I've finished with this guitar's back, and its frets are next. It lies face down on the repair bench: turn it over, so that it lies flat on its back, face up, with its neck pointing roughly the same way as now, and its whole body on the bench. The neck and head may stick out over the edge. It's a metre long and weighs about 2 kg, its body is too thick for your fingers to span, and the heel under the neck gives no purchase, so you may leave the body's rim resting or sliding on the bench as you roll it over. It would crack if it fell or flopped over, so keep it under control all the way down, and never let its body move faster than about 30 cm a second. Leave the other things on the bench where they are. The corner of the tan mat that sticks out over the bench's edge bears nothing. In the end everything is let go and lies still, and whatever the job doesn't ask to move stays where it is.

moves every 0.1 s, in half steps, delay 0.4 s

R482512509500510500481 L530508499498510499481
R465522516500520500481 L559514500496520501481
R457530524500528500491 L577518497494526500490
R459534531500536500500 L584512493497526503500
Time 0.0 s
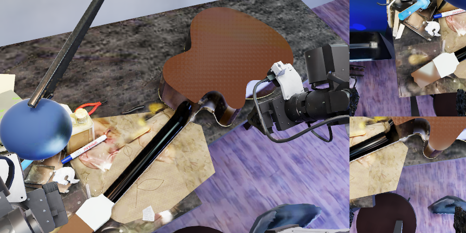C556 R575644350480589540589499546094 L455645288480590539591503541094

R464536539503544499500 L583512489496526505500
R467534538504544499500 L577516489494522504500
R466536540504544499500 L574520492492520504500
R466536540504546499500 L571524495492520504500
R469534538504544499500 L568526497495518503500
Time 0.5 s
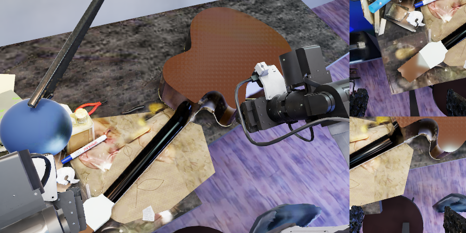C556 R567648352483590540592500539076 L468649289488592538597503525076

R468538536505544497500 L565528502495518503500
R470540534507546498500 L562528509497518503500
R471540531507544498500 L558528515499518504500
R473544531505544497500 L555536524499518504500
R473546533505544497500 L551544531497520503500
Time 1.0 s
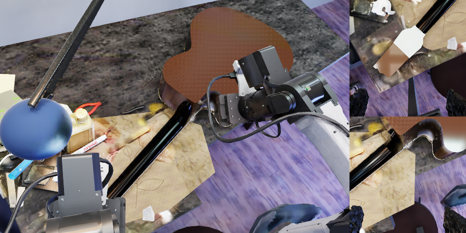C556 R558656357492591541598500520076 L485656290495594533600504503076

R475544532505542497500 L547546536497518503500
R474542529507542498500 L540552546495520503500
R473538531509544499500 L535556553497522503500
R474534529511542499500 L531554554497524503500
R473534531511542499500 L526558557497530503500
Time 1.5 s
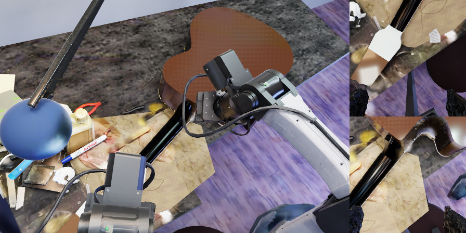C556 R551666362502591541600499498076 L498663293501595530599504485076

R475534532511542499500 L520558561497534501500
R477530533511540497500 L517558560497534501500
R480536529511540497500 L512560561496536499500
R481538526509538497500 L506558561495536496500
R484536522509536497500 L498554558495534496500
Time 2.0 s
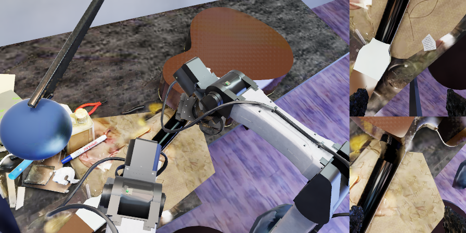C556 R545677365512592539597497477076 L504675302502597525596505471076

R492522518509528497500 L499532544499526496500
R495518515510526495500 L501516542504524495500
R498514514508522494500 L501504542506522496500
R498516514508520494500 L497508541502520494500
R501516511506518494500 L497510537499518496500
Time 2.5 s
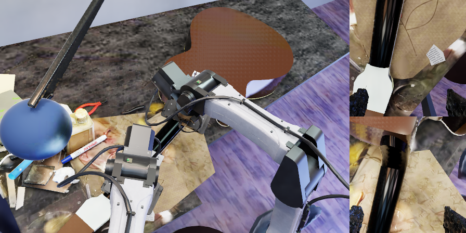C556 R540687369519591536591498458076 L504689312505598517589503454076

R501512509506516494500 L497506528501516496500
R501508509504514493500 L500502525501514496500
R501506509505512491500 L501500523502512494500
R502508507505512491500 L501500523502512494500
R505508504503510490500 L499502523500510494500
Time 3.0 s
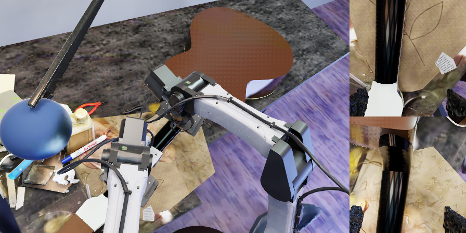C556 R538691371522591536585500448076 L503693318508598516584502445076

R508508502503510490500 L500500521499510496500
R510502501503508490500 L501496517499508496500
R510500501504506489500 L503494509501506496500
R510498501504504489500 L504492508501504496500
R510498501504504489500 L504492506
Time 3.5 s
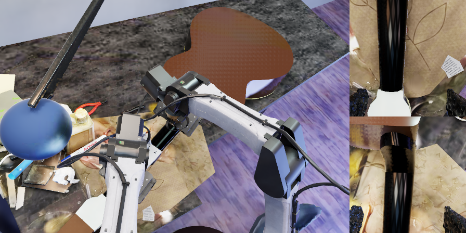C556 R536694372523591535582501443076 L502695321509598515580502440076

R510496501502502488500 L504492506
R510498501502502488500 L503494505
R511498497501502490500 L501496503
R513500492499502491500
R511500493498502493500 L501502496
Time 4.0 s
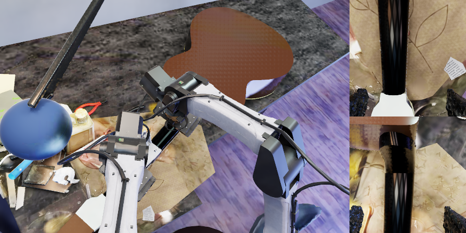C556 R536694373524591535581501442076 L502696322509598516579502439076

R508500494
R503500497
hold
hold
hold
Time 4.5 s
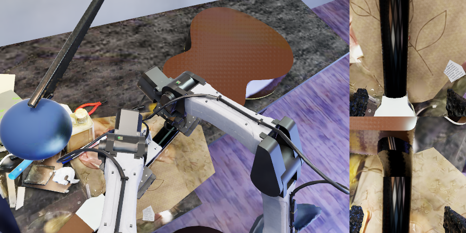C556 R537694373528589536581499441076 L502695324511598517579502438076

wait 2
R490528505 L489528503
R480556510 L480554508
R472580516 L470580514
R467586519 L470594514
R474562517504500506500 L481572515
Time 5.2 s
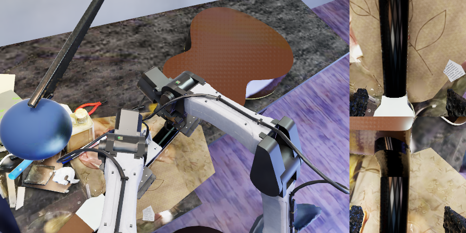C556 R538694372529589536581497441076 L502695323511598516579502438076

R484556512504502506500 L491560514504504499500
R491552508504502506500 L498552512507504498500
R497558503 L501558504505504497500
R497558501 L500558500
R497544503 L499542502
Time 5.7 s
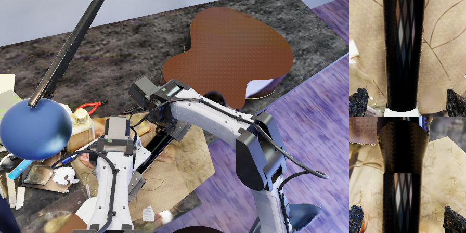C556 R534706374530589534581495441076 L497707324510599513579500439076

R497534503 L499534502
R497530503 L499532502
R500534500 L499536497
R500534500 L499536496
R501534498 L500534494
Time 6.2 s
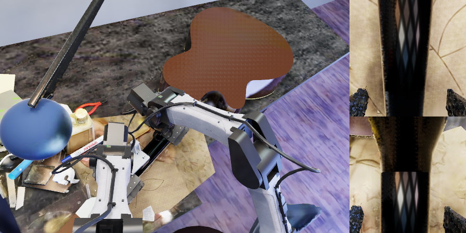C556 R533713375530589535580496441076 L497714325511598514578500438076

R501534498 L500532494
R501532498 L500532494
R501528498 L498526493
R501522496 L498522493
R503518497 L499518491
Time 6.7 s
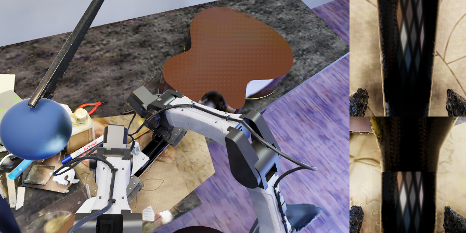C556 R533716375529589535580497440076 L497718326512598515578500438076

R503516497 L499518491
R503516497 L501518490
R503516497 L501518490
R503512497 L501514492
R503510497 L500512494
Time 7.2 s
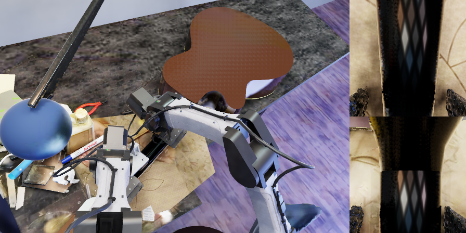C556 R533718375529589536580497440076 L497719326512598516578501438076

R504510495 L501512492
R504510495 L501512492
R502510492495500503500 L499512489
R502510492495500503500 L499512489
R502510492493500502500 L499512489
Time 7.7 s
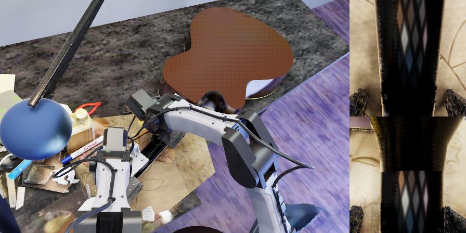C556 R533719376529588538580499440076 L497720326512598516578501438076

R502510492493500502500 L499512489
R502510492492500504500 L499512489
R501510492492498504500 L499512489
R499506496493498502460 L500506494496498501460
R500500500493498502460 L500500500496498501460
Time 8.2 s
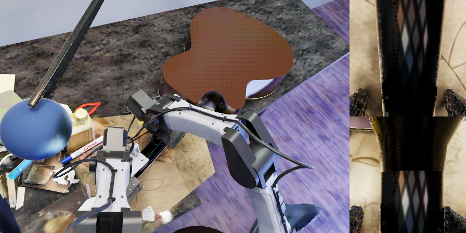C556 R533719376530588538580499441076 L497720327512598517578501437076

R500502500492498504460 L501500498496500501460
R500498500492498504460 L504502493494500500460
R499490497492498506460 L506488494491500501460
R499480497489498507460 L506476494489500501460
R496474501489496507490 L504466493489498503490
R491466503489494507490 L502456492489494503490
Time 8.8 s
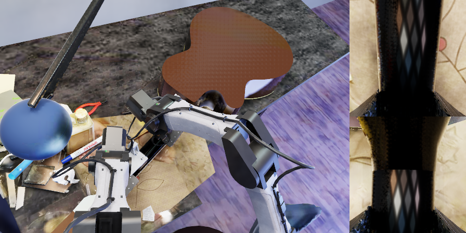C556 R533719375530588538580498440052 L496719328511598519578503438044

R486466506489492507490 L502456492491492503490
R482466509489488507490 L502456492493488502490
R482470509489488507490 L503462490493488502490
R479472512492486506490 L503466490493486502490
R475474513494484504490 L503466490495484503490
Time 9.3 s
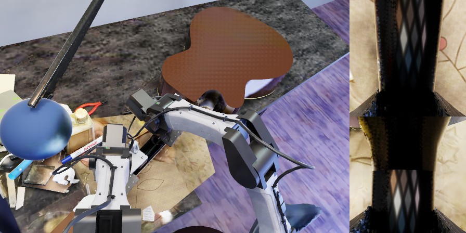C556 R533718376530588537580498440052 L496718328510598516578502438044

R475474513494484504490 L503468490496484501490
R477474514497484503490 L503468490496484501490
R478474516497484503490 L503468490496484501490
R478476516499484502490 L503470490496484501490
R478476516499484502490 L503472490496484501490
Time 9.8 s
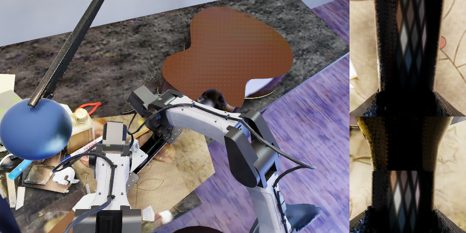C556 R533718376528590534580498440052 L496717328510598515578502438044

R478478516499484502490 L502474492496484501490
R477480518501486504490 L501476492498486499490
R476482517501486504490 L498480493498486499490
R476484517501486504490 L497484495500488500490
R476484517501486504490 L497484497500488500490
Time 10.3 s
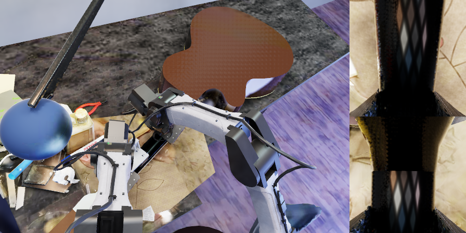C556 R533717375528590532580496440052 L496716328509599513579501438044

R476484517503486505490 L495486496501488498490
R475486519503486505490 L494488498501490498490
R475486519503486505490 L494490500501490498490
R473488519503486505490 L496490501501490498490
R472488521503486505490 L496492501501492498490
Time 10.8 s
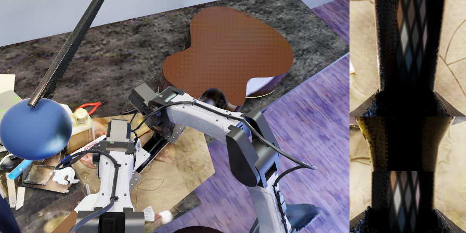C556 R534716375529590531580495441052 L497715327508599512579501439044

R472488521503486505490 L496492501501492498490
R472490521504486506490 L496492501501492498490
R474490521504488506490 L495494503503492499490
R474492521504488506490 L497496503503494499490
R474492521504488506490 L496496505503494499490
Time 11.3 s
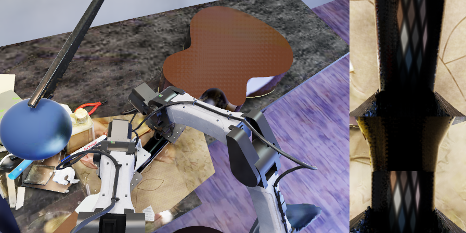C556 R534716375529591531581494441052 L498714327508599512580501439044

R474492521504488506490 L496498505503494499490
R474492521504488506490 L496498505503494499490
R474492521504488506490 L496498505503494499490
R474492521504488506490 L497498503503494499490
R474492521504488506490 L497498503503494499490
R476494522504488506490 L497498503501494498490
R474494521504488506490 L497500503501494498490
R474494521504488506490 L497500503501494498490
R476494522504488506490 L499500504501494498490
R476494522504488506490 L499500504
R483494532504488506490 L506500514
R490494543504488506490 L513500525
R496494551504488506490 L522500536
R502494559504486506490 L528502545501494498490
R506500565504486506490 L532508550503494499490
R508506568504488506490 L531518554
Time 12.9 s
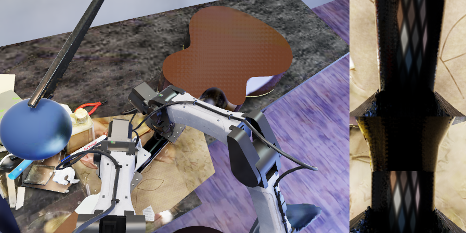C556 R533715375529591531581494442052 L498714326508599512580501440044

R506510565504490506490 L529522553
R505512563507492504490 L525524554
R506514561507492504490 L523528554
R505514556507494504490 L520530550
R506516559507494504490 L521530553507502498490
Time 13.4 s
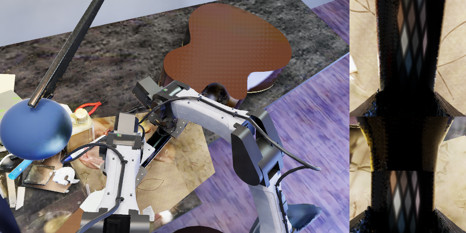C556 R535713377527591531582494444052 L500710328507599511582500442044

R508516559505494504490 L523532554507504498490
R507516557505496504490 L521532553507504498490
R504516554505496504490 L518532550507504498490
R504516547505496504490 L515532545506504500490
R502516545505496504490 L516534543506504500490
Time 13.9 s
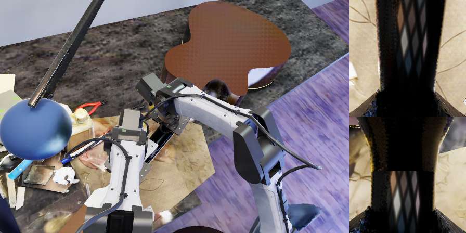C556 R536712380527591531583494445052 L502710330507599510582500443044

R502516545505496504490 L516532543506504500490
R502516545505496504490 L516534541506504500490
R503516543505496504490 L514534536506504500490
R500514538505496504490 L511530531507504498490
R500510534505498504490 L509522526507506498490
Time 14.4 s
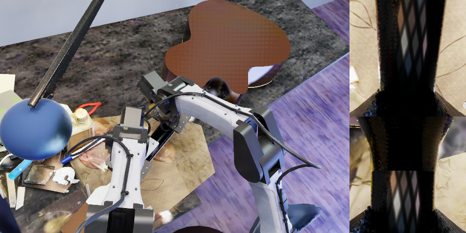C556 R536712381526591532584495445052 L503709332507599510583500444044

R499506529503498503490 L508516521506506500490
R498500525 L507510519506506500490
R496496520 L504502514506506500490
R495492515 L503496509506506500490
R494490511 L503494505504506501490
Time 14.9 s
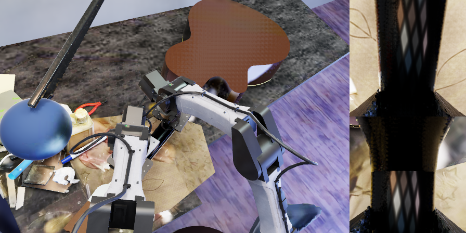C556 R537715384526591532584495446052 L504713334508599510583499444044

R495490509 L501496503504506501490
R494492506 L502496501502506501490
R494492506 L502496501
R494492504 L501496498
R494492504 L501496498
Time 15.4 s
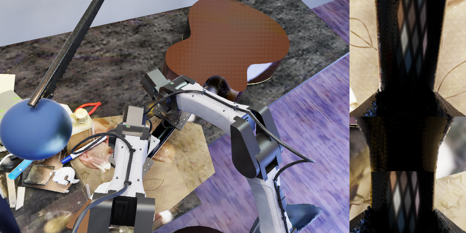C556 R538716386526591532584496446052 L504714336508599511583500444044

R494492504 L501496498
R495492503 L501496498
R495492503 L501496498
R495492503 L501496498
R495492503 L501496498
R495492503 L501496498
R495494503
R495494503
R495494503
R497494503
R499484502506500508490 L501486498503506505490
R503476499508502513490 L501476498505508512490
R506464496512506521490 L501462498510510520490
R509450492517508526490 L497446497515512526490
R513442492519512531490 L496442499519514531490
R514442490521516534490 L494446500523516535490
R511450491522516536490 L489460503525516540490
R509456492521516538490 L486472506526516542490
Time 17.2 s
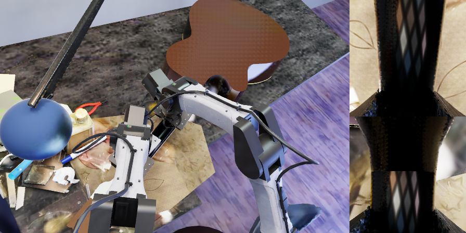C556 R538714386523591535584499446052 L505713336506599513583502444044

R506460496523516541490 L480480508529514547490
R504458499524516543490 L475482513530514550490
R504456501527516546490 L474482515533514555490
R504454501526516548490 L474480515534512557490
R504452501528514549490 L474478517535510560490
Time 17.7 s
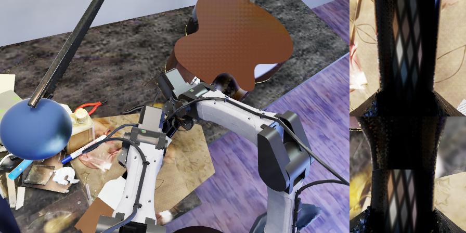C556 R540706385512588545584515448052 L508703334498598522582514444044

R504450501528514551490 L472476516535510562490
R504448499528514551490 L474472515536508564490
R505444497527512553490 L475468513536508564490
R508444496527512553490 L475466511536506564490
R508442494527510553490 L478464510536506564490
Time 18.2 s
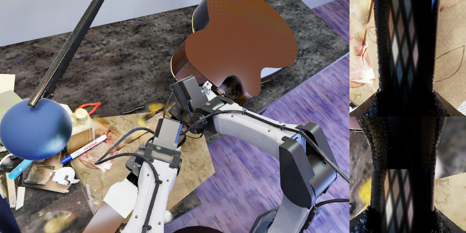C556 R542702383501583555581532450052 L510700333488594533578529445044

R509444492528508551490 L481464507534504563490
R509446490528508551490 L482466505534502563490
R511448487528506551490 L483466501535500562490
R511450485526506548490 L486468498535498562490
R512450483526504548490 L487468496535498562490
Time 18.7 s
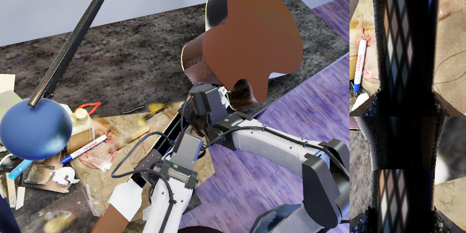C556 R545694382487572568571555456052 L512695332472583549569553450044

R512452481526502548490 L488468492534496559490
R513452479526502548490 L490468491535496560490
R513452479526500548490 L491468489535494560490
R512454476527500546490 L492470487535494560490
R512456475527498546490 L493470483534492557490
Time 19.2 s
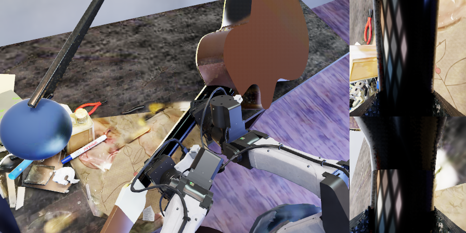C556 R549688380476557579559573465052 L515690331460568561557571459044

R513458473527498546490 L496474480534490557490
R511462472526496544490 L496476480533490555490
R505470477520496536490 L492484480529488547490
R501476477517494531490 L492490480526488542490
R501480477514492528490 L492494479525486540490
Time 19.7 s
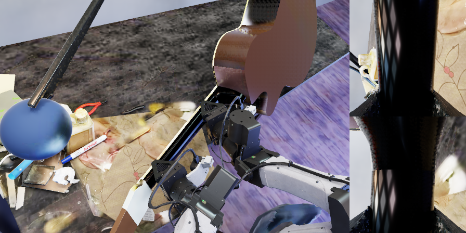C556 R554683378469539587543587476052 L518686330450549572541586470044

R502482475514492528490 L493496475526486538490
R500484475514490523490 L493498475523484535490
R498486474514490523490 L494500473523484535490
R498488472514490523490 L495502471523484533490
R493492475511490518490 L492506472521484528490
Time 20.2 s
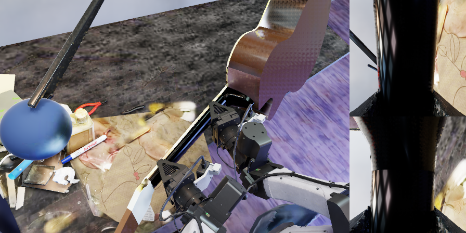C556 R558679376466524591530594486052 L520682330447533578527594479044

R488496477506490513490 L490512474516482522490
R485498481504490508490 L487514475513482519490
R485502481503490505490 L488518473512484516490
R485504481503490505490 L488522473510484514490
R485506482501488503490 L486524472511484512490
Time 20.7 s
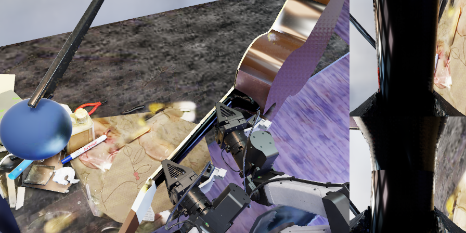C556 R561676374466514593520598492052 L522679329445521581517598487044

R484504484501490503490 L485520474509484511490
R483500488499490502490 L484514478505486510490
R482494492501490504490 L483506482503486509490
R481492494501490504490 L481502486501488509490
R483492495501492504490 L481500486501490509490
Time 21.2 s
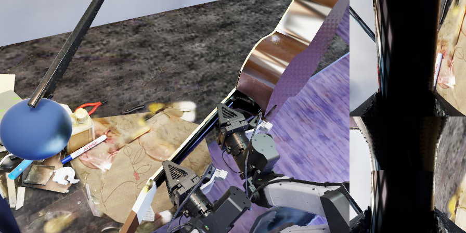C556 R561676374466512593518598494052 L522679329443517581514598490044

R482490496501492504490 L481498488499490508490
R482490496501492504490 L483498488499492508490
R486488498501494504490 L485496489499492508490
R488488498501494504490 L486496491499494508490
R490490499501496504490 L488496492498494508490
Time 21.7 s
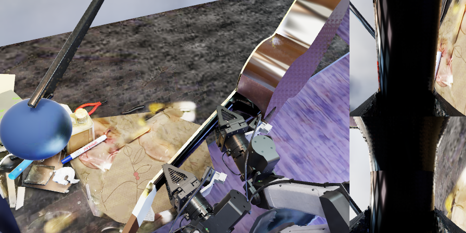C556 R561678373465513593519598493052 L522682327441514580514599493044

R492490499 L489496494498494506490
R494488500 L491496495498496506490
R496488501 L492496498498496506490
R497488503 L494496498498498506490
R497488503 L494496498498498506490
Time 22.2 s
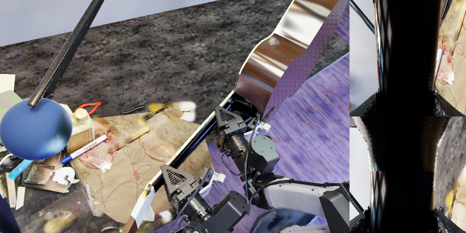C556 R560678372462513592519598494052 L521682326440513579513599494044

R497488503 L494496498498498506490
R497488503 L494496498498498506490
R497488503 L494496498498498506490
R499488504 L494496498496498505490
R499490504 L494496498496498505490
R497488503 L494496498496498505490
R499488504 L496496499496498505490
R499488504 L496496499496498505490
R501488504 L496496501496500505490
R501488504 L497496501
R501490504 L497496501
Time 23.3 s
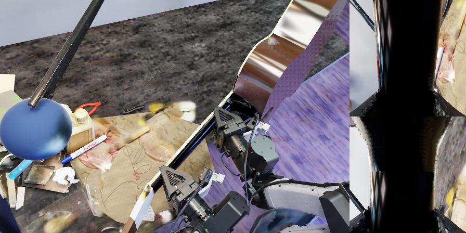C556 R559678372461513591519598494052 L521682326439512578513599495044

R501488504 L497496501495500503540
R501488504 L497498501492500499540
R501488504 L501500503482504484535
R501488504 L520508517475514459500
R501490504 L523512520468518442500
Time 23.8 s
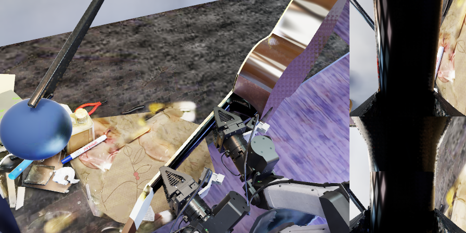C556 R559678372461513591519598494052 L520682326438512578513599495046

R501490504 L522528516459520432500
R501490504 L520544509451518430500
R501492503 L523546507448516427500
R503492503 L528546503449516425500
R504492501 L532544498447516422500
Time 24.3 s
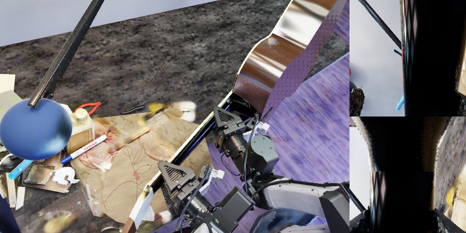C556 R559678372461513591519598494052 L518677324434515574513599491084

R504492501 L535542495447516422500
R502494501 L542538494450516421500
R502494501 L547538492450516419500
R502496501 L552536489451516417500
R503496499 L556532489453516416500
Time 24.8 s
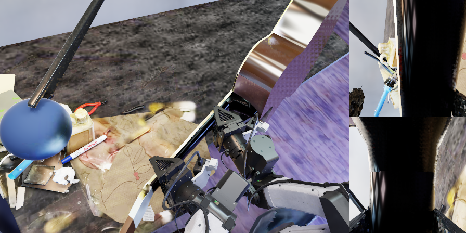C556 R559677372461513591518598494052 L516679326442546568536589471084

L561526488453516416500
L565524487455516416500
L569520487455518416500
L572524485453520416500
L574526484451520417500
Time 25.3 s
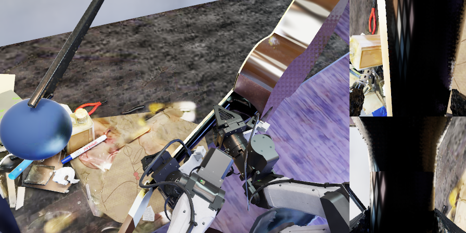C556 R559676372461512591517598494052 L514684326458573554558567454084

L576530485451522417500
L579528481452522415500
L580518479454522414500
L579508481456520414500
L579498483468518424500
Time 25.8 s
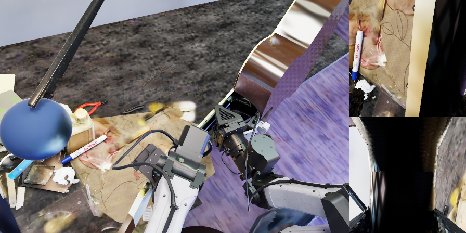C556 R559676372461512591516598494052 L514686326481591537574538445084

L578492485478516436500
L576488485485516447500
L572486492489514450500
L568486497492512453500
L566486498492512453500
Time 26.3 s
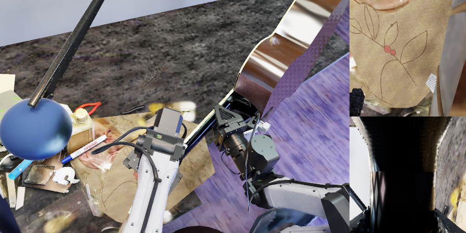C556 R559676372461512591516598494052 L515691325503598518579509440084

L562488497493510456500
L557488493492508460500
L554490490493508464500
L552490489493506468500
L545492489495506471500
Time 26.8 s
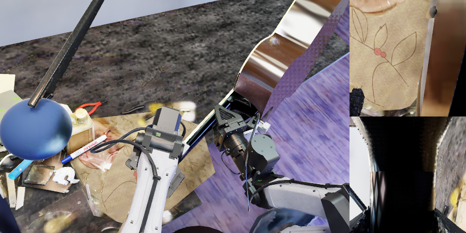C556 R559676372461512591516598494052 L518690324510598515578502437084

L538492491495504475500
L532494491496504480500
L525496493497502484500
L518496495497502489500
L511498497498500493500
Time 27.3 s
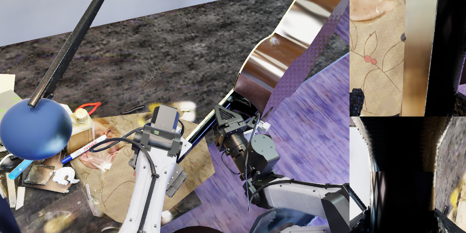C556 R559676372461512591516598494052 L521690324519597514576494436084

L505500497
hold
hold
hold
hold
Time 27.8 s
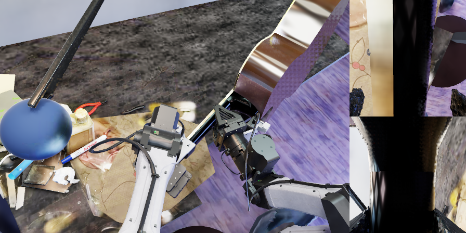C556 R559676372461512591517598494052 L525689323526596512575488435084

L498500499500500500460
L498500499500500500460
L498500499500500500460
L498500499500500500460
L498502499500500500465
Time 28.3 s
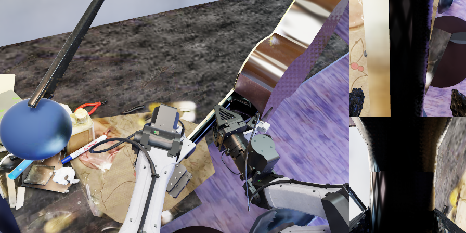C556 R559676372461512591517598494052 L525689323527596512575487435075

L501500498500500500480
L501500498500500500480
L501500498500500500480
hold
hold
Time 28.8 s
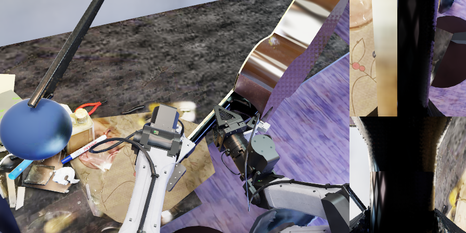C556 R559676372461513591517598494052 L525689323526596512575488435021

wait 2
R500500500499500497520
R502500501497500495520
R503502499487502483518
R504520499468504475500
R504520499458506468500
R506522500455510464500
R511522499455512463500
R516522497455514463500
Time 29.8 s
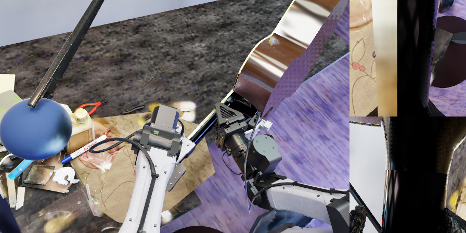C556 R559674371461513591524597497071 L525689323526596512575488435021

R518520495455514463500
R521518494456516461500
R523518493457518459500
R521522494455518456500
R522526497455518456500
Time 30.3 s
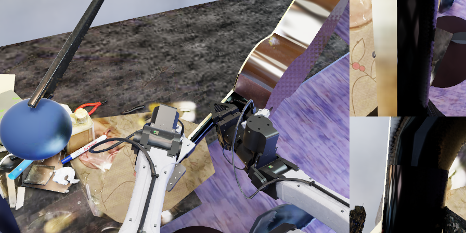C556 R557675371467540586547586478072 L525689323526596512575488435021

R523528495456518454500
R526528491458520455500
R528530490458520453500
R531530487456520452500
R532530485457520451500
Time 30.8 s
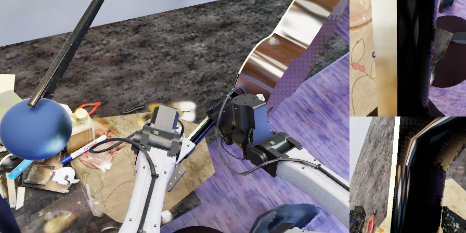C556 R558675371482564575566564461072 L525689323526596512575488435021

R535530482458520449500
R536528480458520447500
R539528477459522445500
R541528475458522442500
R542524474458522442500
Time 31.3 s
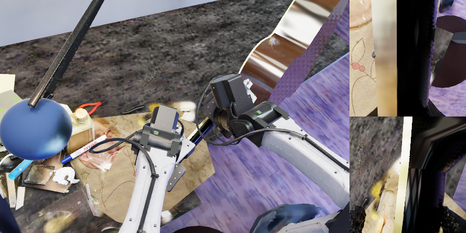C556 R557677372502580561578537449072 L525689323526596512575488435021

R543522472460522441500
R543518472471520453500
R543514472482520465500
R541510471488518473500
R541512471489520475500
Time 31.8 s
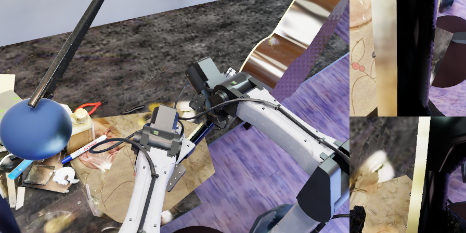C556 R557679372524587542583504444072 L525689323526596512575488434021

R540514473489518475500
R540516473488518477500
R538516472488518479500
R536516472487516481500
R535512469486512485500
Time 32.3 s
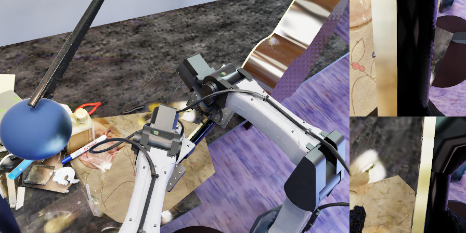C556 R557679373531587539582495443072 L525689323526596512575488434021

R531506468485508487500
R526502471487504489500
R521502475488502492500
R514502481489500494500
R510502489493500496500
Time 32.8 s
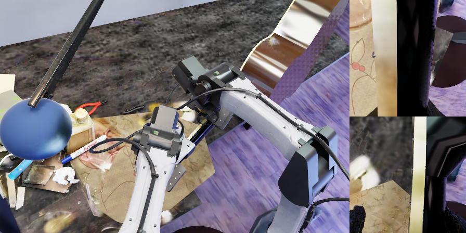C556 R560680373539585536578491438072 L525689323526596512575488434021

R504502493
hold
hold
hold
hold
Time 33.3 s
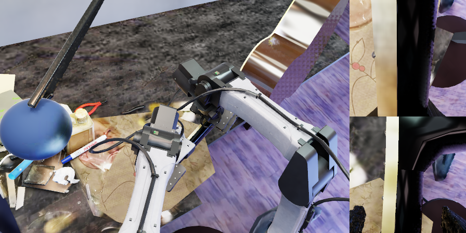C556 R562681369543585532577485438072 L525689323526596512575488434021

R499502502499500502460
R497502501499500502460
R497502501499500502460
R497502501499498502468
R498502499500498500475
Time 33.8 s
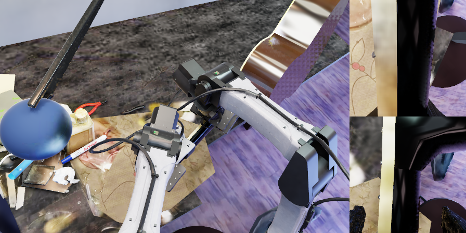C556 R563681369543585531576484438062 L525689323526596512575488434021

R498502499500498500475
R497500501500498500475
R494500504501498503490 L497498503501498503490
R491500508503496505490 L494498506503498505490
R486500510506496508490 L489498509506498508490
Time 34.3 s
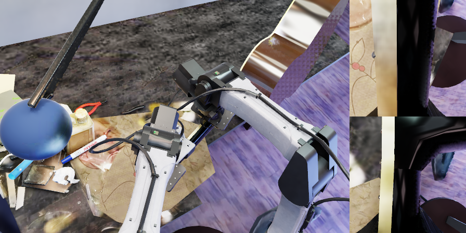C556 R563681369543585531576485437026 L525689323526596512575488434021

R481500515507496511490 L481498513509496511490
R476500517510494514490 L478496516510496514490
R472500521512494516490 L472496521513496517490
R467500523513494519490 L469496524515494519490
R466500527514494521490 L467496525517494520490
R467500525515494519490 L467496525515494519490
R467500525515492519490 L469496524515494519490
R467500525515492519490 L472496522513494519490
R467500525513492519490 L472496522513494517490
R467500525513492519490 L472496522513494517490
R467500525512492516490 L472496521512494516490
R467500525510492516490 L474496517510494514490
R469500526508492513490 L476498515508494513490
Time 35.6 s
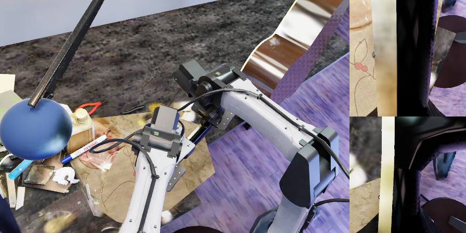C556 R563681369542585532576487436026 L524689324525596513574490434021

R469500524509490511490 L479500512505494510490
R472500521508490509490 L483500507502494507490
R476502517504492508490 L487500502501494504490
R481500513503492505490 L492500499
R484500510501492503490 L496500499
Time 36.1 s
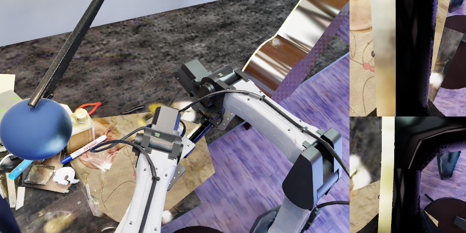C556 R562680370539585534576491435026 L523689325521596517574496433021

R484502510501492503490 L497500497
R485502508501492503490 L497500497
R487502506501494503490 L499500496
R488502505500494500490 L499500496
R490502505 L500500494497496497490
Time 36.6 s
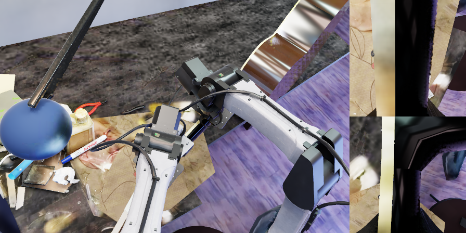C556 R560680371537586536576495435026 L521689327517596520575500434021

R490502505 L502500494
R490502505 L502500494
R490502505 L502500494
R490502505 L502500494
R490502505 L502500494
R491502503 L502500494
R491502503 L502500494
R491502503 L499502496
R491502503 L499502496
R492502504
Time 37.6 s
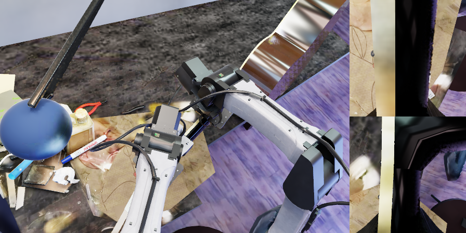C556 R560680372536586537577496436026 L521689327517596520575501434021

R492502504
R492502504
R492502504
R487498508503498505490 L492498504501500504490
R479496514506496508490 L485494508504500508490
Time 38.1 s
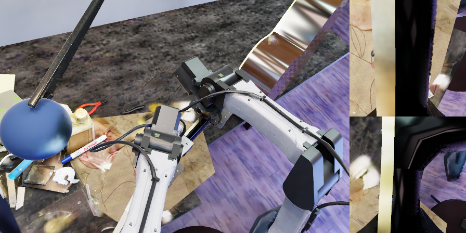C556 R560680372536585538577495437026 L521689327517596520576500435021

R473490519508496513490 L479488514507498511490
R467486525510494516490 L473482519508498515490
R459480529513494519490 L465476523511496518490
R454476533516494522490 L462470528514496521490
R459470531519494527490 L462464526517496526490
R464464528520496529490 L467458525518498529490
R471460524521496532490 L472454522521500532490
R481458519521498532490 L479452519521502532490
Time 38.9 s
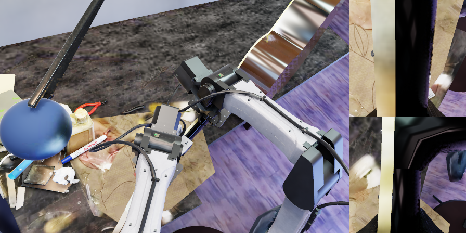C556 R558680373533586539578498438026 L520688327515597521577502436021

R484456518524500535490 L478452524524504537490
R481452519525502540490 L471450531528506543490
R478456522524504537490 L467454538529508541490
R475460526521504534490 L462458538528508538490
R474464527518504529490 L462464540524508535490
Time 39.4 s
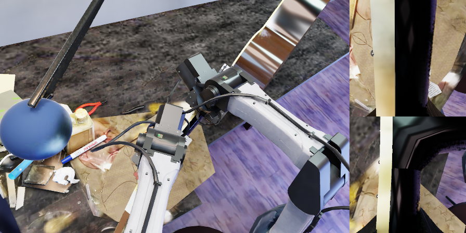C556 R554678375524586546581508442026 L518685327507597525580510440021

R474466527518504529490 L462466538523508535490
R474466527516506528490 L462466538523508533490
R474466527516506528490 L462466538523508533490
R473468525517504526490 L464466539521508532490
R476470524515504524490 L468472534518508529490
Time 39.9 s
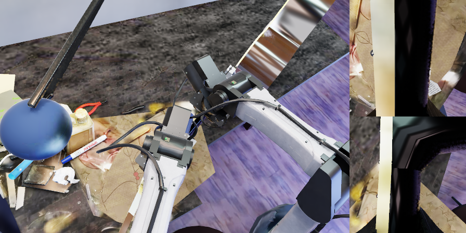C556 R555676374520585548581514443026 L519683327503596527579514441021

R481478519511504518490 L475480526515508524490
R490486511507504511490 L484490518510506516490
R496492507505502504490 L493498510505506510490
R499496504 L499502508502506507490
R504498501 L503504503501506504490
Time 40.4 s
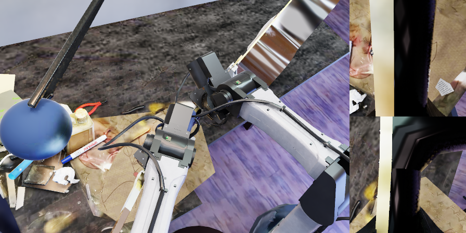C556 R552673376512584552579524443027 L515680329495594533577525441021

R506498502 L504506501
R506500500 L506506500
R506500500 L507506498
R506500500 L507508498
R506500500 L507506498
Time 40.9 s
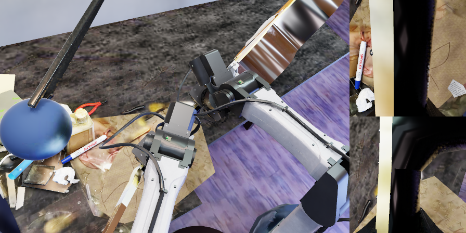C556 R551672378508584554577529444026 L513678331490592537575531442021

R506500500 L507506498
R506500500 L505506497
R506500500 L505506497
R506496500504502499490 L503502499501502504490
R506490500507502504490 L503496499503502509490
R501486503510502509490 L497492501508500515490
R496486505511500512490 L493490502510500516490
R489484509515498513490 L486492504511498518490
R483484513516498516490 L484492505511496518490
R476486515516496516490 L482496505511494518490
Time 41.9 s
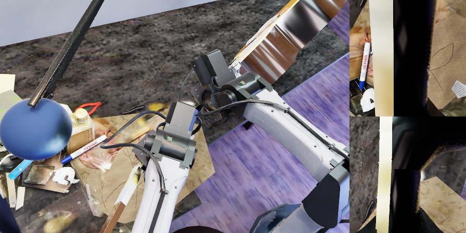C556 R551671378506583556576532443026 L512677332488591539573535442021

R474488517516494516490 L479498506511494518490
R474490517516494516490 L480500504511494518490
R474490515517494514490 L480502502511494518490
R477492514517496514490 L482504503510494516490
R477494514517496514490 L485504501510496516490
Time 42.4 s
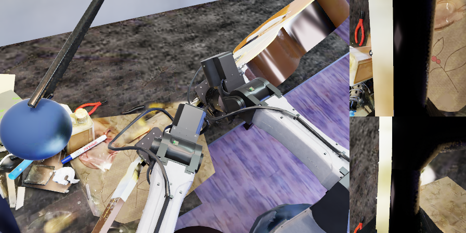C556 R550669379498579561571544445026 L510674335478586546568548444021

R479496514517498514490 L487506502510496516490
R481498513517498514490 L489508503510496514490
R481500513515498513490 L489510503510498514490
R481500513515498513490 L491510501510498514490
R483502513515500511490 L493512502511500512490
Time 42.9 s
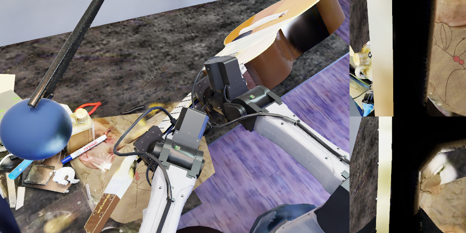C556 R546669382486572568565558451026 L506673337465577553561562450021

R484502516517500512490 L495512503511500512490
R486504517517500512490 L499514504511502512490
R488506517517502512490 L501514504511502512490
R490508518517502512490 L502516507511504510490
R491508520518504510490 L504516508512504508490
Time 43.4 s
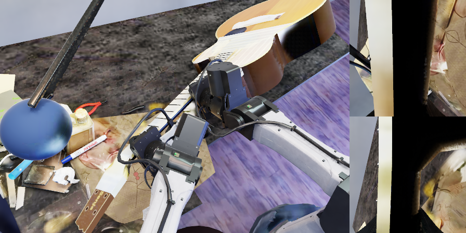C556 R541670384476564573557570457026 L501673339453567558552574457021

R491510522518504510490 L505520510510506507490
R490512524518504510490 L507524511512506508490
R487518527520504511490 L506528513513508506490
R486520529522504511490 L506534514513508506490
R485522533522506511490 L507538517513508506490
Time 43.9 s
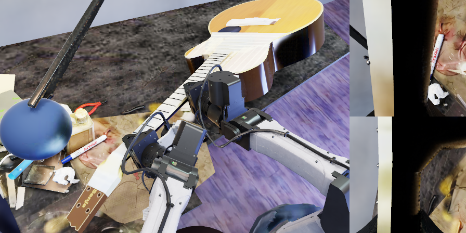C556 R538671385467555577547580463026 L497673341443555561542583464021

R500500500500500500490 L500500500500500500490
R500500500500500500490 L500500500500500500490
R509492497497502495490 L504502499
R511496497497502491490 L508510502498504493490
R513496498497502491490 L510510503499504491490
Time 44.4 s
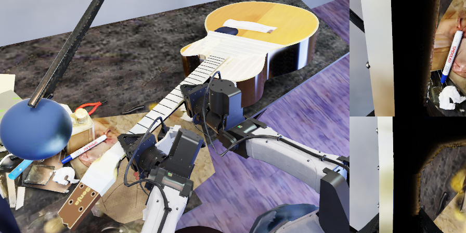C556 R535674386459546579536588468026 L493674342435540564528592471021

R513496498497502491490 L510512503499504491490
R512500502499504489490 L511516504499506489490
R511504504502506488490 L515522507502506488490
R511504506502506488490 L515524507502506488490
R511506510504508489490 L517528507502508488490
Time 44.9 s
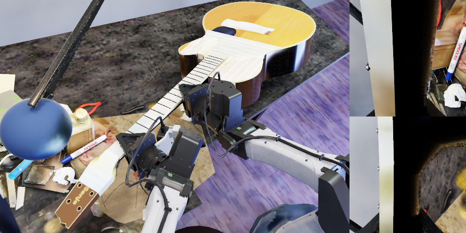C556 R534674386456544578533589469026 L493673342433538564526592471021

R510510514506508487490 L518534510502510486490
R510510514506508487490 L518534510502510486490
R510510514506508487490 L520534511502510486490
R510508514506508487490 L520532511500510485490
R510508514506508487490 L520532511501510484490
R510508514504508487490 L520532511501508484490
R510508514505508485490 L520534509501510484490
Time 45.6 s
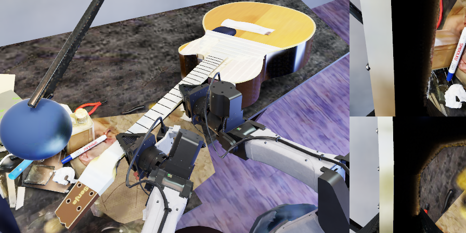C556 R534674386456543579532589469026 L493673342433537564525593472021

R510508514504508487490 L520532509501508484490
R513506513504508487490 L518530508500508485490
R513504513504508487490 L518526510499508485490
R513504513506510487490 L516524509500508487490
R513502513506510489490 L516522509500508487490
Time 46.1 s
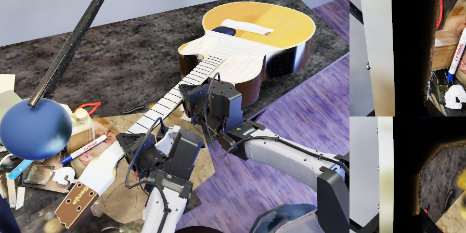C556 R534674386456543579533589469026 L493673342433537564525593473021

R513502513506510489490 L516520509499508489490
R513498513506510489490 L516514509499508489490
R513498513505510491490 L516512509499508491490
R513496513505510491490 L516510509499506491490
R515496513504510493490 L516508509498508493490
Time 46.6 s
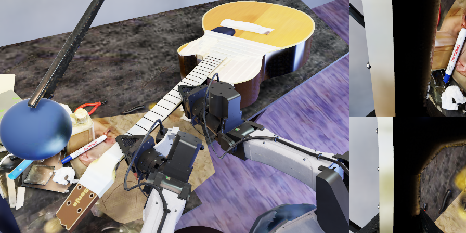C556 R534675386456544578534589469026 L492675341434538565526593473021

R513494513504508495490 L516504509498508493490
R513492511503508497490 L516500509499508496490
R513492511503508497490 L514500509499506496490
R513492511501508496490 L514498509499506497490
R512492508501508498490 L512498508499506497490
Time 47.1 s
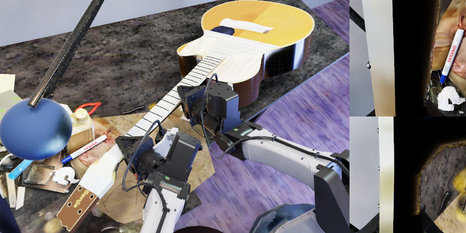C556 R533676386457544579536588470026 L492677341434539564529592473021

R510492507501506498490 L510496507
R509492505 L509496505
R507492504 L507496504
R504494501 L506498502
R502494501 L504498501
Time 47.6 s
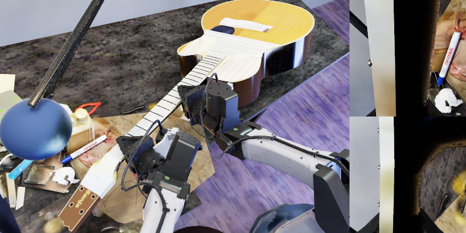C556 R534676387459544580537588471026 L493677342436541565530591473022

R501496498
R501496498
R501496498
R499496497
R499496497
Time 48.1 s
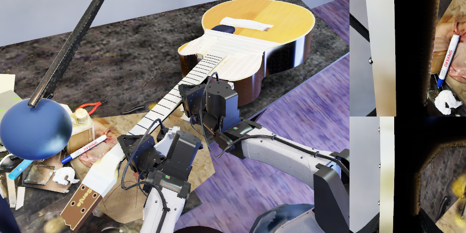C556 R534676387460544580538588470026 L494677343437541566531591473022

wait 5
R499500502503502503490 L504506501
R498504506506502502490 L505512504502502501490
R498504506 L505512504
R497506510508502501490 L505518504503504499490
R496510513508502501490 L505524504
R494512513508502501490 L504528501
R493512510508500501490 L503528499
R489510507508496502490 L499526496
R488508505506496502490 L498524493
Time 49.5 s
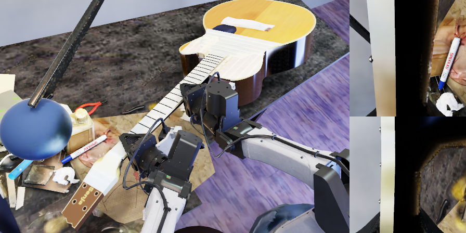C556 R536675388463544582537588470026 L495676344438540567530592473022

R486510504506494502490 L499524491
R486508504506494502490 L499522491
R486506504505494504490 L497518491
R487502502507496504490 L497514491
R487500502506496506490 L495510490
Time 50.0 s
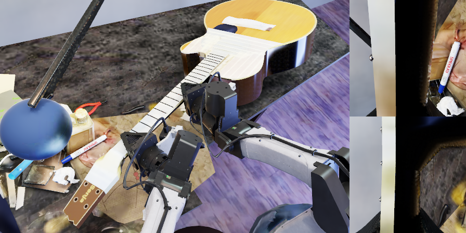C556 R536676389465543583537588470026 L495677345439539569529592474021

R487498502506496506490 L494506492
R487498502506496508490 L494504492
R487496502506496508490 L494504492
R487496502506496508490 L494504492
R487496502506496508490 L494502492
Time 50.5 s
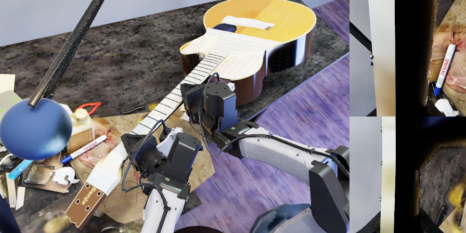C556 R537677389466544583539587470026 L496679345440540569531592474021

R487496502506496508490 L494502492
R487496502506496508490 L494502494
R487496502506496508490 L494502494
R487496502506496508490 L494500494
R487496502506496508490 L494500494
R487496502505496510490 L494500494
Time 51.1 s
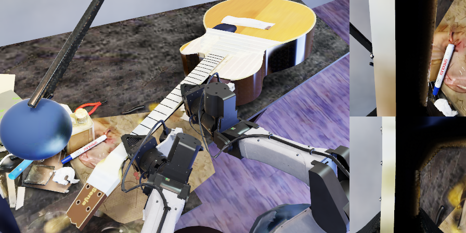C556 R537677389466544583540587470026 L496679345440540569532591474021

R487496502505496510490 L493500496
R487496502505496510490 L493498496
R487496502506496508490 L495498496
R487496502505496510490 L495498496
R487496502505496510490 L495498496
R487496502505496510490 L495498496
R480506508510496516490 L489508501504500508490
R475516513514496521490 L484518503508500515490
R469524517519496527490 L479528508510498520490
R465526524521496534490 L477524512510498526490
R463524524521494538490 L475516513514498530490
R462524521521494540490 L474512509514496534490
R465524516519494540490 L475510505514494536490
R467524510517492539490 L477510501512494535490
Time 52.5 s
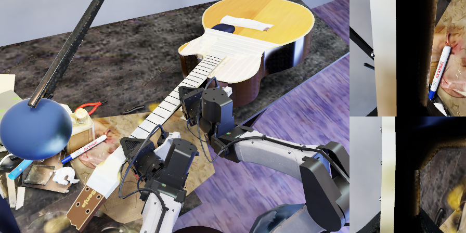C556 R536681390465539585538589475026 L495685346440537571531592478022

R473524504516492537490 L481508494510492535490
R477524499512490533490 L483510488508490534490
R478522495510488528490 L484510484505490529490
R480520491507488523490 L485510481505488525490
R480518491505486518490 L486510479503488522490
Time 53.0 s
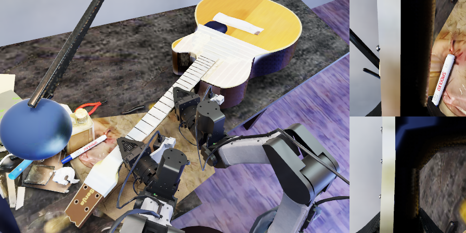C556 R533688395462523590525596486026 L493691349439524576521597487022

R478520489502486513490 L486512479502488520490
R478516489501486511490 L486512477501488517490
R478516489501484511490 L486512477501486517490
R478518489503484511490 L486516477501486515490
R478516489503484509490 L486514477501486515490
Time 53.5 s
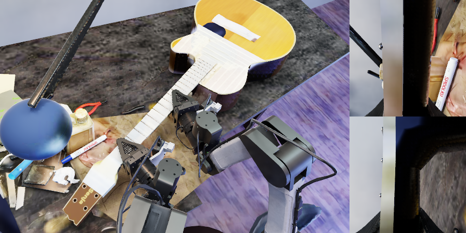C556 R533692396462511592514599493026 L493694350438513577511599492023

R476514488503484509490 L487512475501486515490
R476510488501484504490 L487512475501486511490
R476508488499484502490 L487512475499484508490
R476508490498482499490 L487512475498484506490
R476508490498482499490 L487512475498484506490
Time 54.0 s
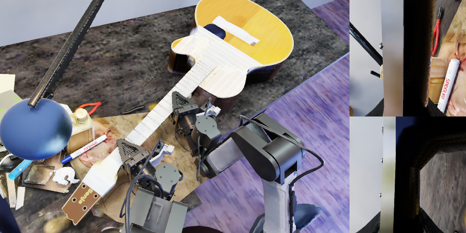C556 R533694396462506592508600497026 L493696351438507578506600496023

R474506490498482499490 L487512475498484506490
R476508490498484499490 L487512475498484506490
R476506490498484499490 L487512475498484506490
R476506490498484499490 L487512475498484506490
R474506490498482499490 L485512474498484506490
R474506490498482499490 L487512475498484506490
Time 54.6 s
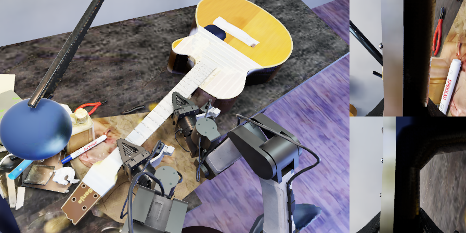C556 R533694396462505593506600497026 L493696351438505578504600496023

R474506490498482499490 L487512475498484506490
R476506490498482499490 L485512474498484506490
R476506490498484499490 L487510475498484506490
R481506479498484499540 L485512474496484505540
R487506469498484499540 L487512475496484505540
R494508454494482500531 L498510460496484505534
R501534439478482497500 L489492450501476503506
R510538421468482496500 L497476436504474501500
R514536410461484496500 L509466425506472500500
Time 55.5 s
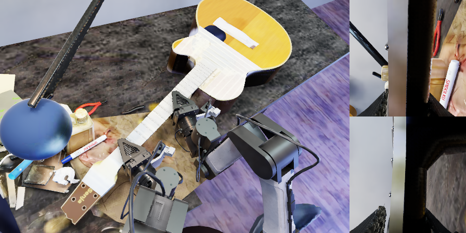C556 R533694396462504593507600498035 L493696351439505579504600496031

R507536425463484497500 L497464436504472501500
R509518421457484497500 L495446437502472501500
R507498412451484495500 L490424438503470499500
R507468412447484496500 L487394441503470499500
R496440421449484501500 L482374450505468497500
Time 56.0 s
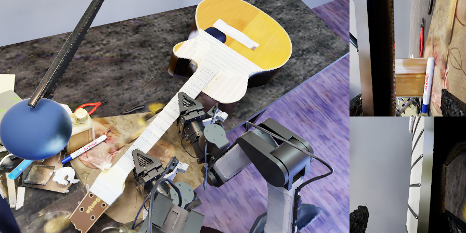C556 R537690388462505593513599500067 L505701342444509582503600491066

R478462438460482508500 L461402464504466501500
R470494457469482513500 L454442475500468506500
R466512470476484515500 L450470484499470510500
R466510474481486519500 L454466487504470508500
R467500477484486522500 L457458490511472506500
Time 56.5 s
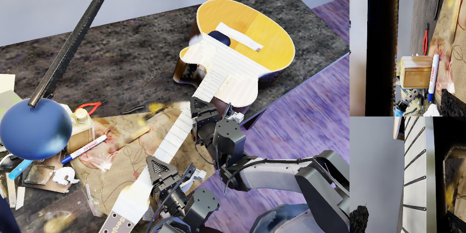C556 R545682379467526591524595481067 L513689334445513583508599490066

R467494479486488523500 L458452493513472504500
R470490482488488524500 L464450495514474502500
R471488485490490524500 L468454494514476502500
R473484487493490523500 L473464493510482503500
R478484491496492520500 L480478491505486504500
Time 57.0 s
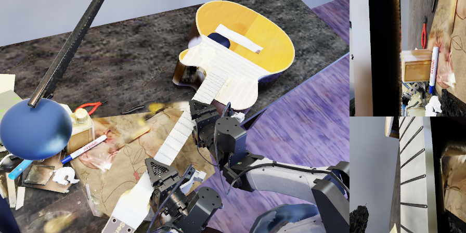C556 R544684376466534588528593475067 L512689332443516580506599485066

R483488495498494514500 L487488494503492503500
R490490499499498508500 L495494496
R494492500 L498496499
R497492501
R499494502
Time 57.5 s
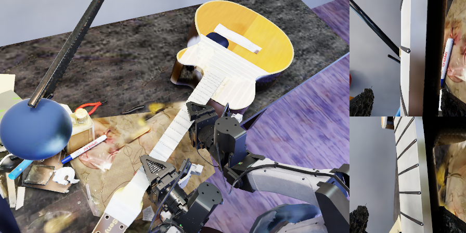C556 R541684374461536585523593471067 L508684332435511575505599490066

R504494506
R506494506
R504494506
R504494506
R506494506
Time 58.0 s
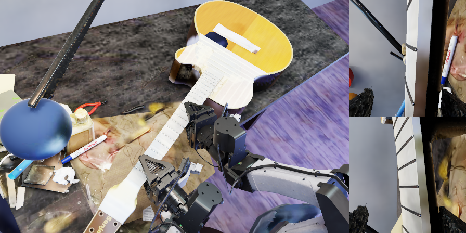C556 R540683374458536583520593470067 L507683331434510574505600492066

R507496504
R505496504
R505498504
R505498504
R505498504 L501508503499500502460
R503498503 L501514504500496506460
R503498503 L499518508499494508460
R506516500 L496522505499494508473
R506516500 L497520503501494504477
R506512500 L499514504502498501477
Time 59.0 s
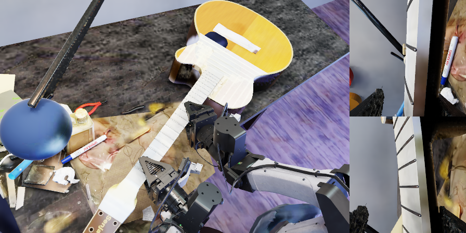C556 R539682374458534584519594471067 L508683332434509575505600492037

R506512500 L501514504503498499477
R506512500 L501514504
R506512500 L501516504
R506512500 L501514503
R504508499 L501510503
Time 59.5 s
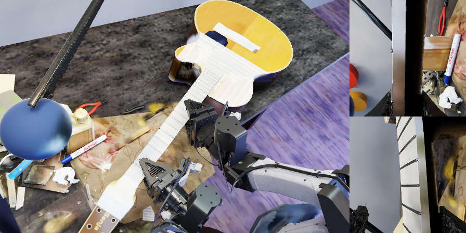C556 R539681374457533584519594472067 L507683332432507573501600491024

R504504501 L501504503
R504504501 L503502503
R504504501 L501502503
L501502503
hold
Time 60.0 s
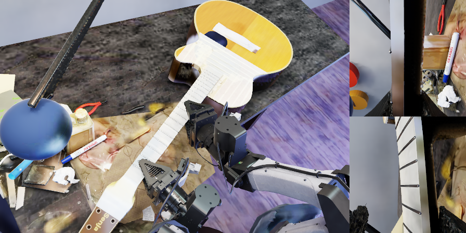C556 R539682374458535584520594471067 L507685332431506573500600491023

hold
L501498503
hold
L501496503
L501496503
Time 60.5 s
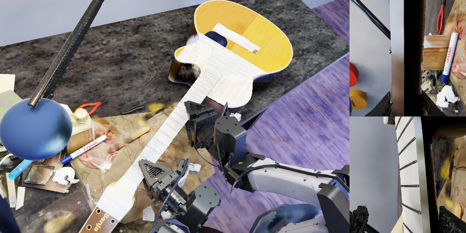C556 R540682374458535584520594471067 L507685332431506572500600491023

R500506500 L501492503
R500514500 L501486503
R501522496 L497484510
R505530491 L493480517500502500490
R512534481 L484478531500506500490
R518540470495500496500 L478478543502508501490
R522546459489498494500 L475482553502510501490
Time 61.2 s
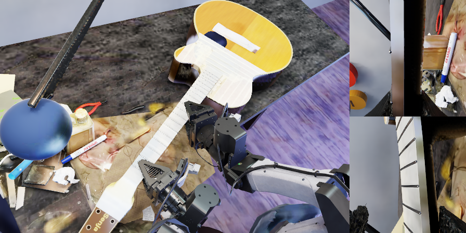C556 R539683374458534584520594472067 L507686332431507572501600491023

R523566447481496488500 L481482559504512501490
R520582450473496481500 L489486561506516502490
R513592460467496477500 L494488563506518502490
R510602468466496476500 L503492558508518502490
R510608468464494476500 L508492555508518502490
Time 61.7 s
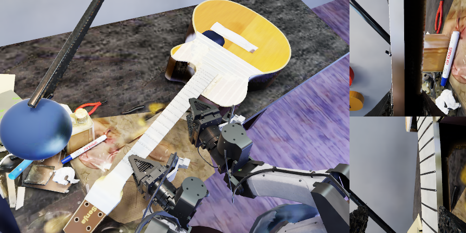C556 R541676373457519589511598484067 L500688336431509572503599490024

R508608467464494476500 L518482543508518502490
R510610468462494473500 L521482538508518502490
R507604471464494476500 L523482533509516505490
R506594475466494476500 L526482531509516505490
R507584479469496479500 L528482530509516505490
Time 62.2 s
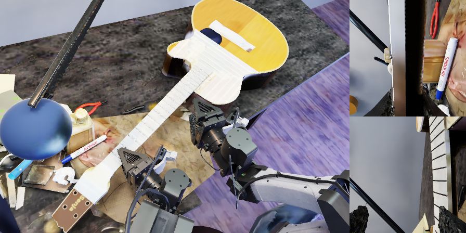C556 R542673372458515589508599488067 L494694343432510573505599491024

R506576481473496481500 L529488526508516502490
R505564485476496482500 L530494524506516502490
R506554487480498485500 L530498524506516500490
R506546489483500486500 L531504522506516500490
R506536494487500489500 L531508522504516499490
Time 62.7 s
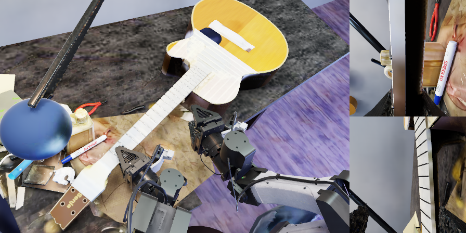C556 R543680370457522588513598482067 L492696345433509573505600493024

R506526496490500493500 L531510521504516499490
R505516497494500494500 L531510521503516499490
R504506501 L530510518501516498490
L530510518501516498490
R501494504 L530510518501516498490
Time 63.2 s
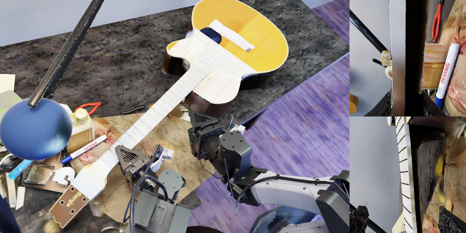C556 R543685368457530585518595475067 L492696345433506574504600495024

R501492504 L530510518501516498490
R499490504 L530510518501516498490
R499490504 L530510518499516497490
R497490503 L530510518499516497490
R499492504 L530510518499516497490
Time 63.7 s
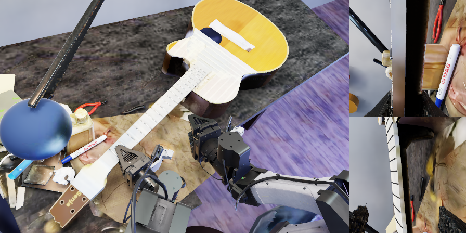C556 R543688367458535584521593471067 L492696346432505574504600496024

R497492503 L530510518499516497490
R497492503 L530510518499516497490
R499492504 L530510518499516497490
R499492504 L530510518499516497490
R499492504 L530510518499516497540
R499492504 L530510518499516497540
R497492503 L529510515496514501534
R499492502 L515512500491506510505
R499494502 L508510496488502511500
R499494502 L504508493490500511500
R499494502 L500502494491498510500
R499496502 L497502495493498508500
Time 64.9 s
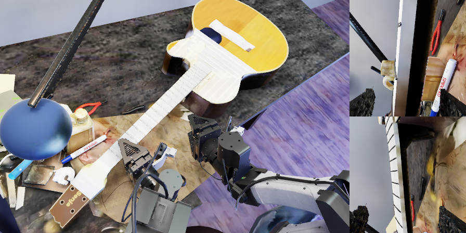C556 R543688367458535584521594471067 L495696349438505578510600501064

L496502494494498504500
L496502494
L496502494
L496500494
L496500494
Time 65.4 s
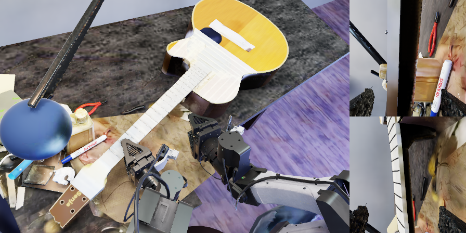C556 R543688367458534584520594472067 L496697349439506579506600497065

L496498494
L495498496
L497496497
L496494499
L496494499
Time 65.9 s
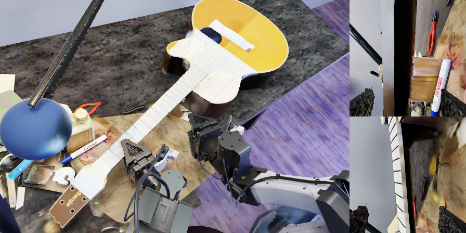C556 R543687367458534584520594472067 L496697349439507579505600496065

L498492499
L498492499
L498492499
L514490481
L531488462
L548486442
L556484438
L542486446506496496500
L529482455504492495500
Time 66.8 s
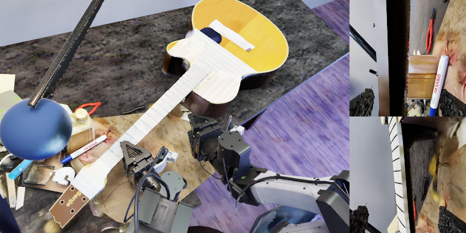C556 R543687367458534584520594472067 L496698347439508579504600494065

L521482461502492494500
L518482464499494496500
L516490469499494497500
L515484471497496497500
L515474471494496498500
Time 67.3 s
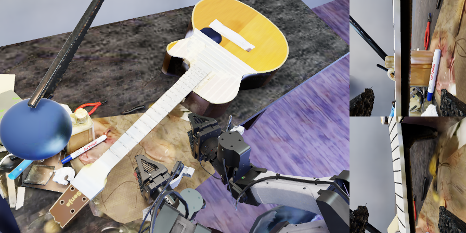C556 R543687367458534584520594472067 L506696337440507580504600494065

L509478478494496498500
L502492486
L498512493493496502500
L501516496495498503500
L503510499
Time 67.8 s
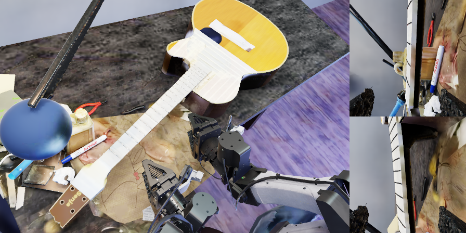C556 R543687367458534584520594472067 L511689331440509579507600495065

L503506499
L503506499
L502506501
L502506501
L501506503
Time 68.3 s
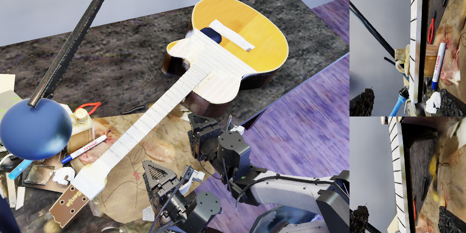C556 R543687367458534584520594472067 L510688330439510578508599493065

L501506503
L501506503
L501504503
hold
L503498503
L501496503
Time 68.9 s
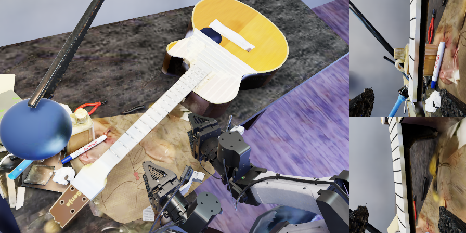C556 R543687367458534584520594472067 L510689330438510578507599493065

L501496503
L501496503
L503496503
L501496503
L502496501
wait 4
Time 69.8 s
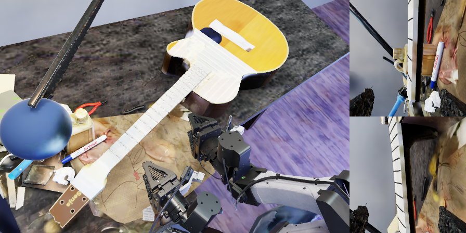C556 R543687367458534584520594472067 L511689330438510578507599493065

hold
hold
hold
hold
hold
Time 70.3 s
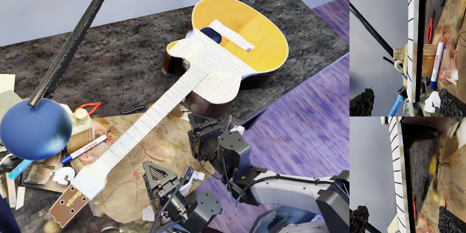C556 R543687367458534584520594472067 L511689330439510578507599493065

done
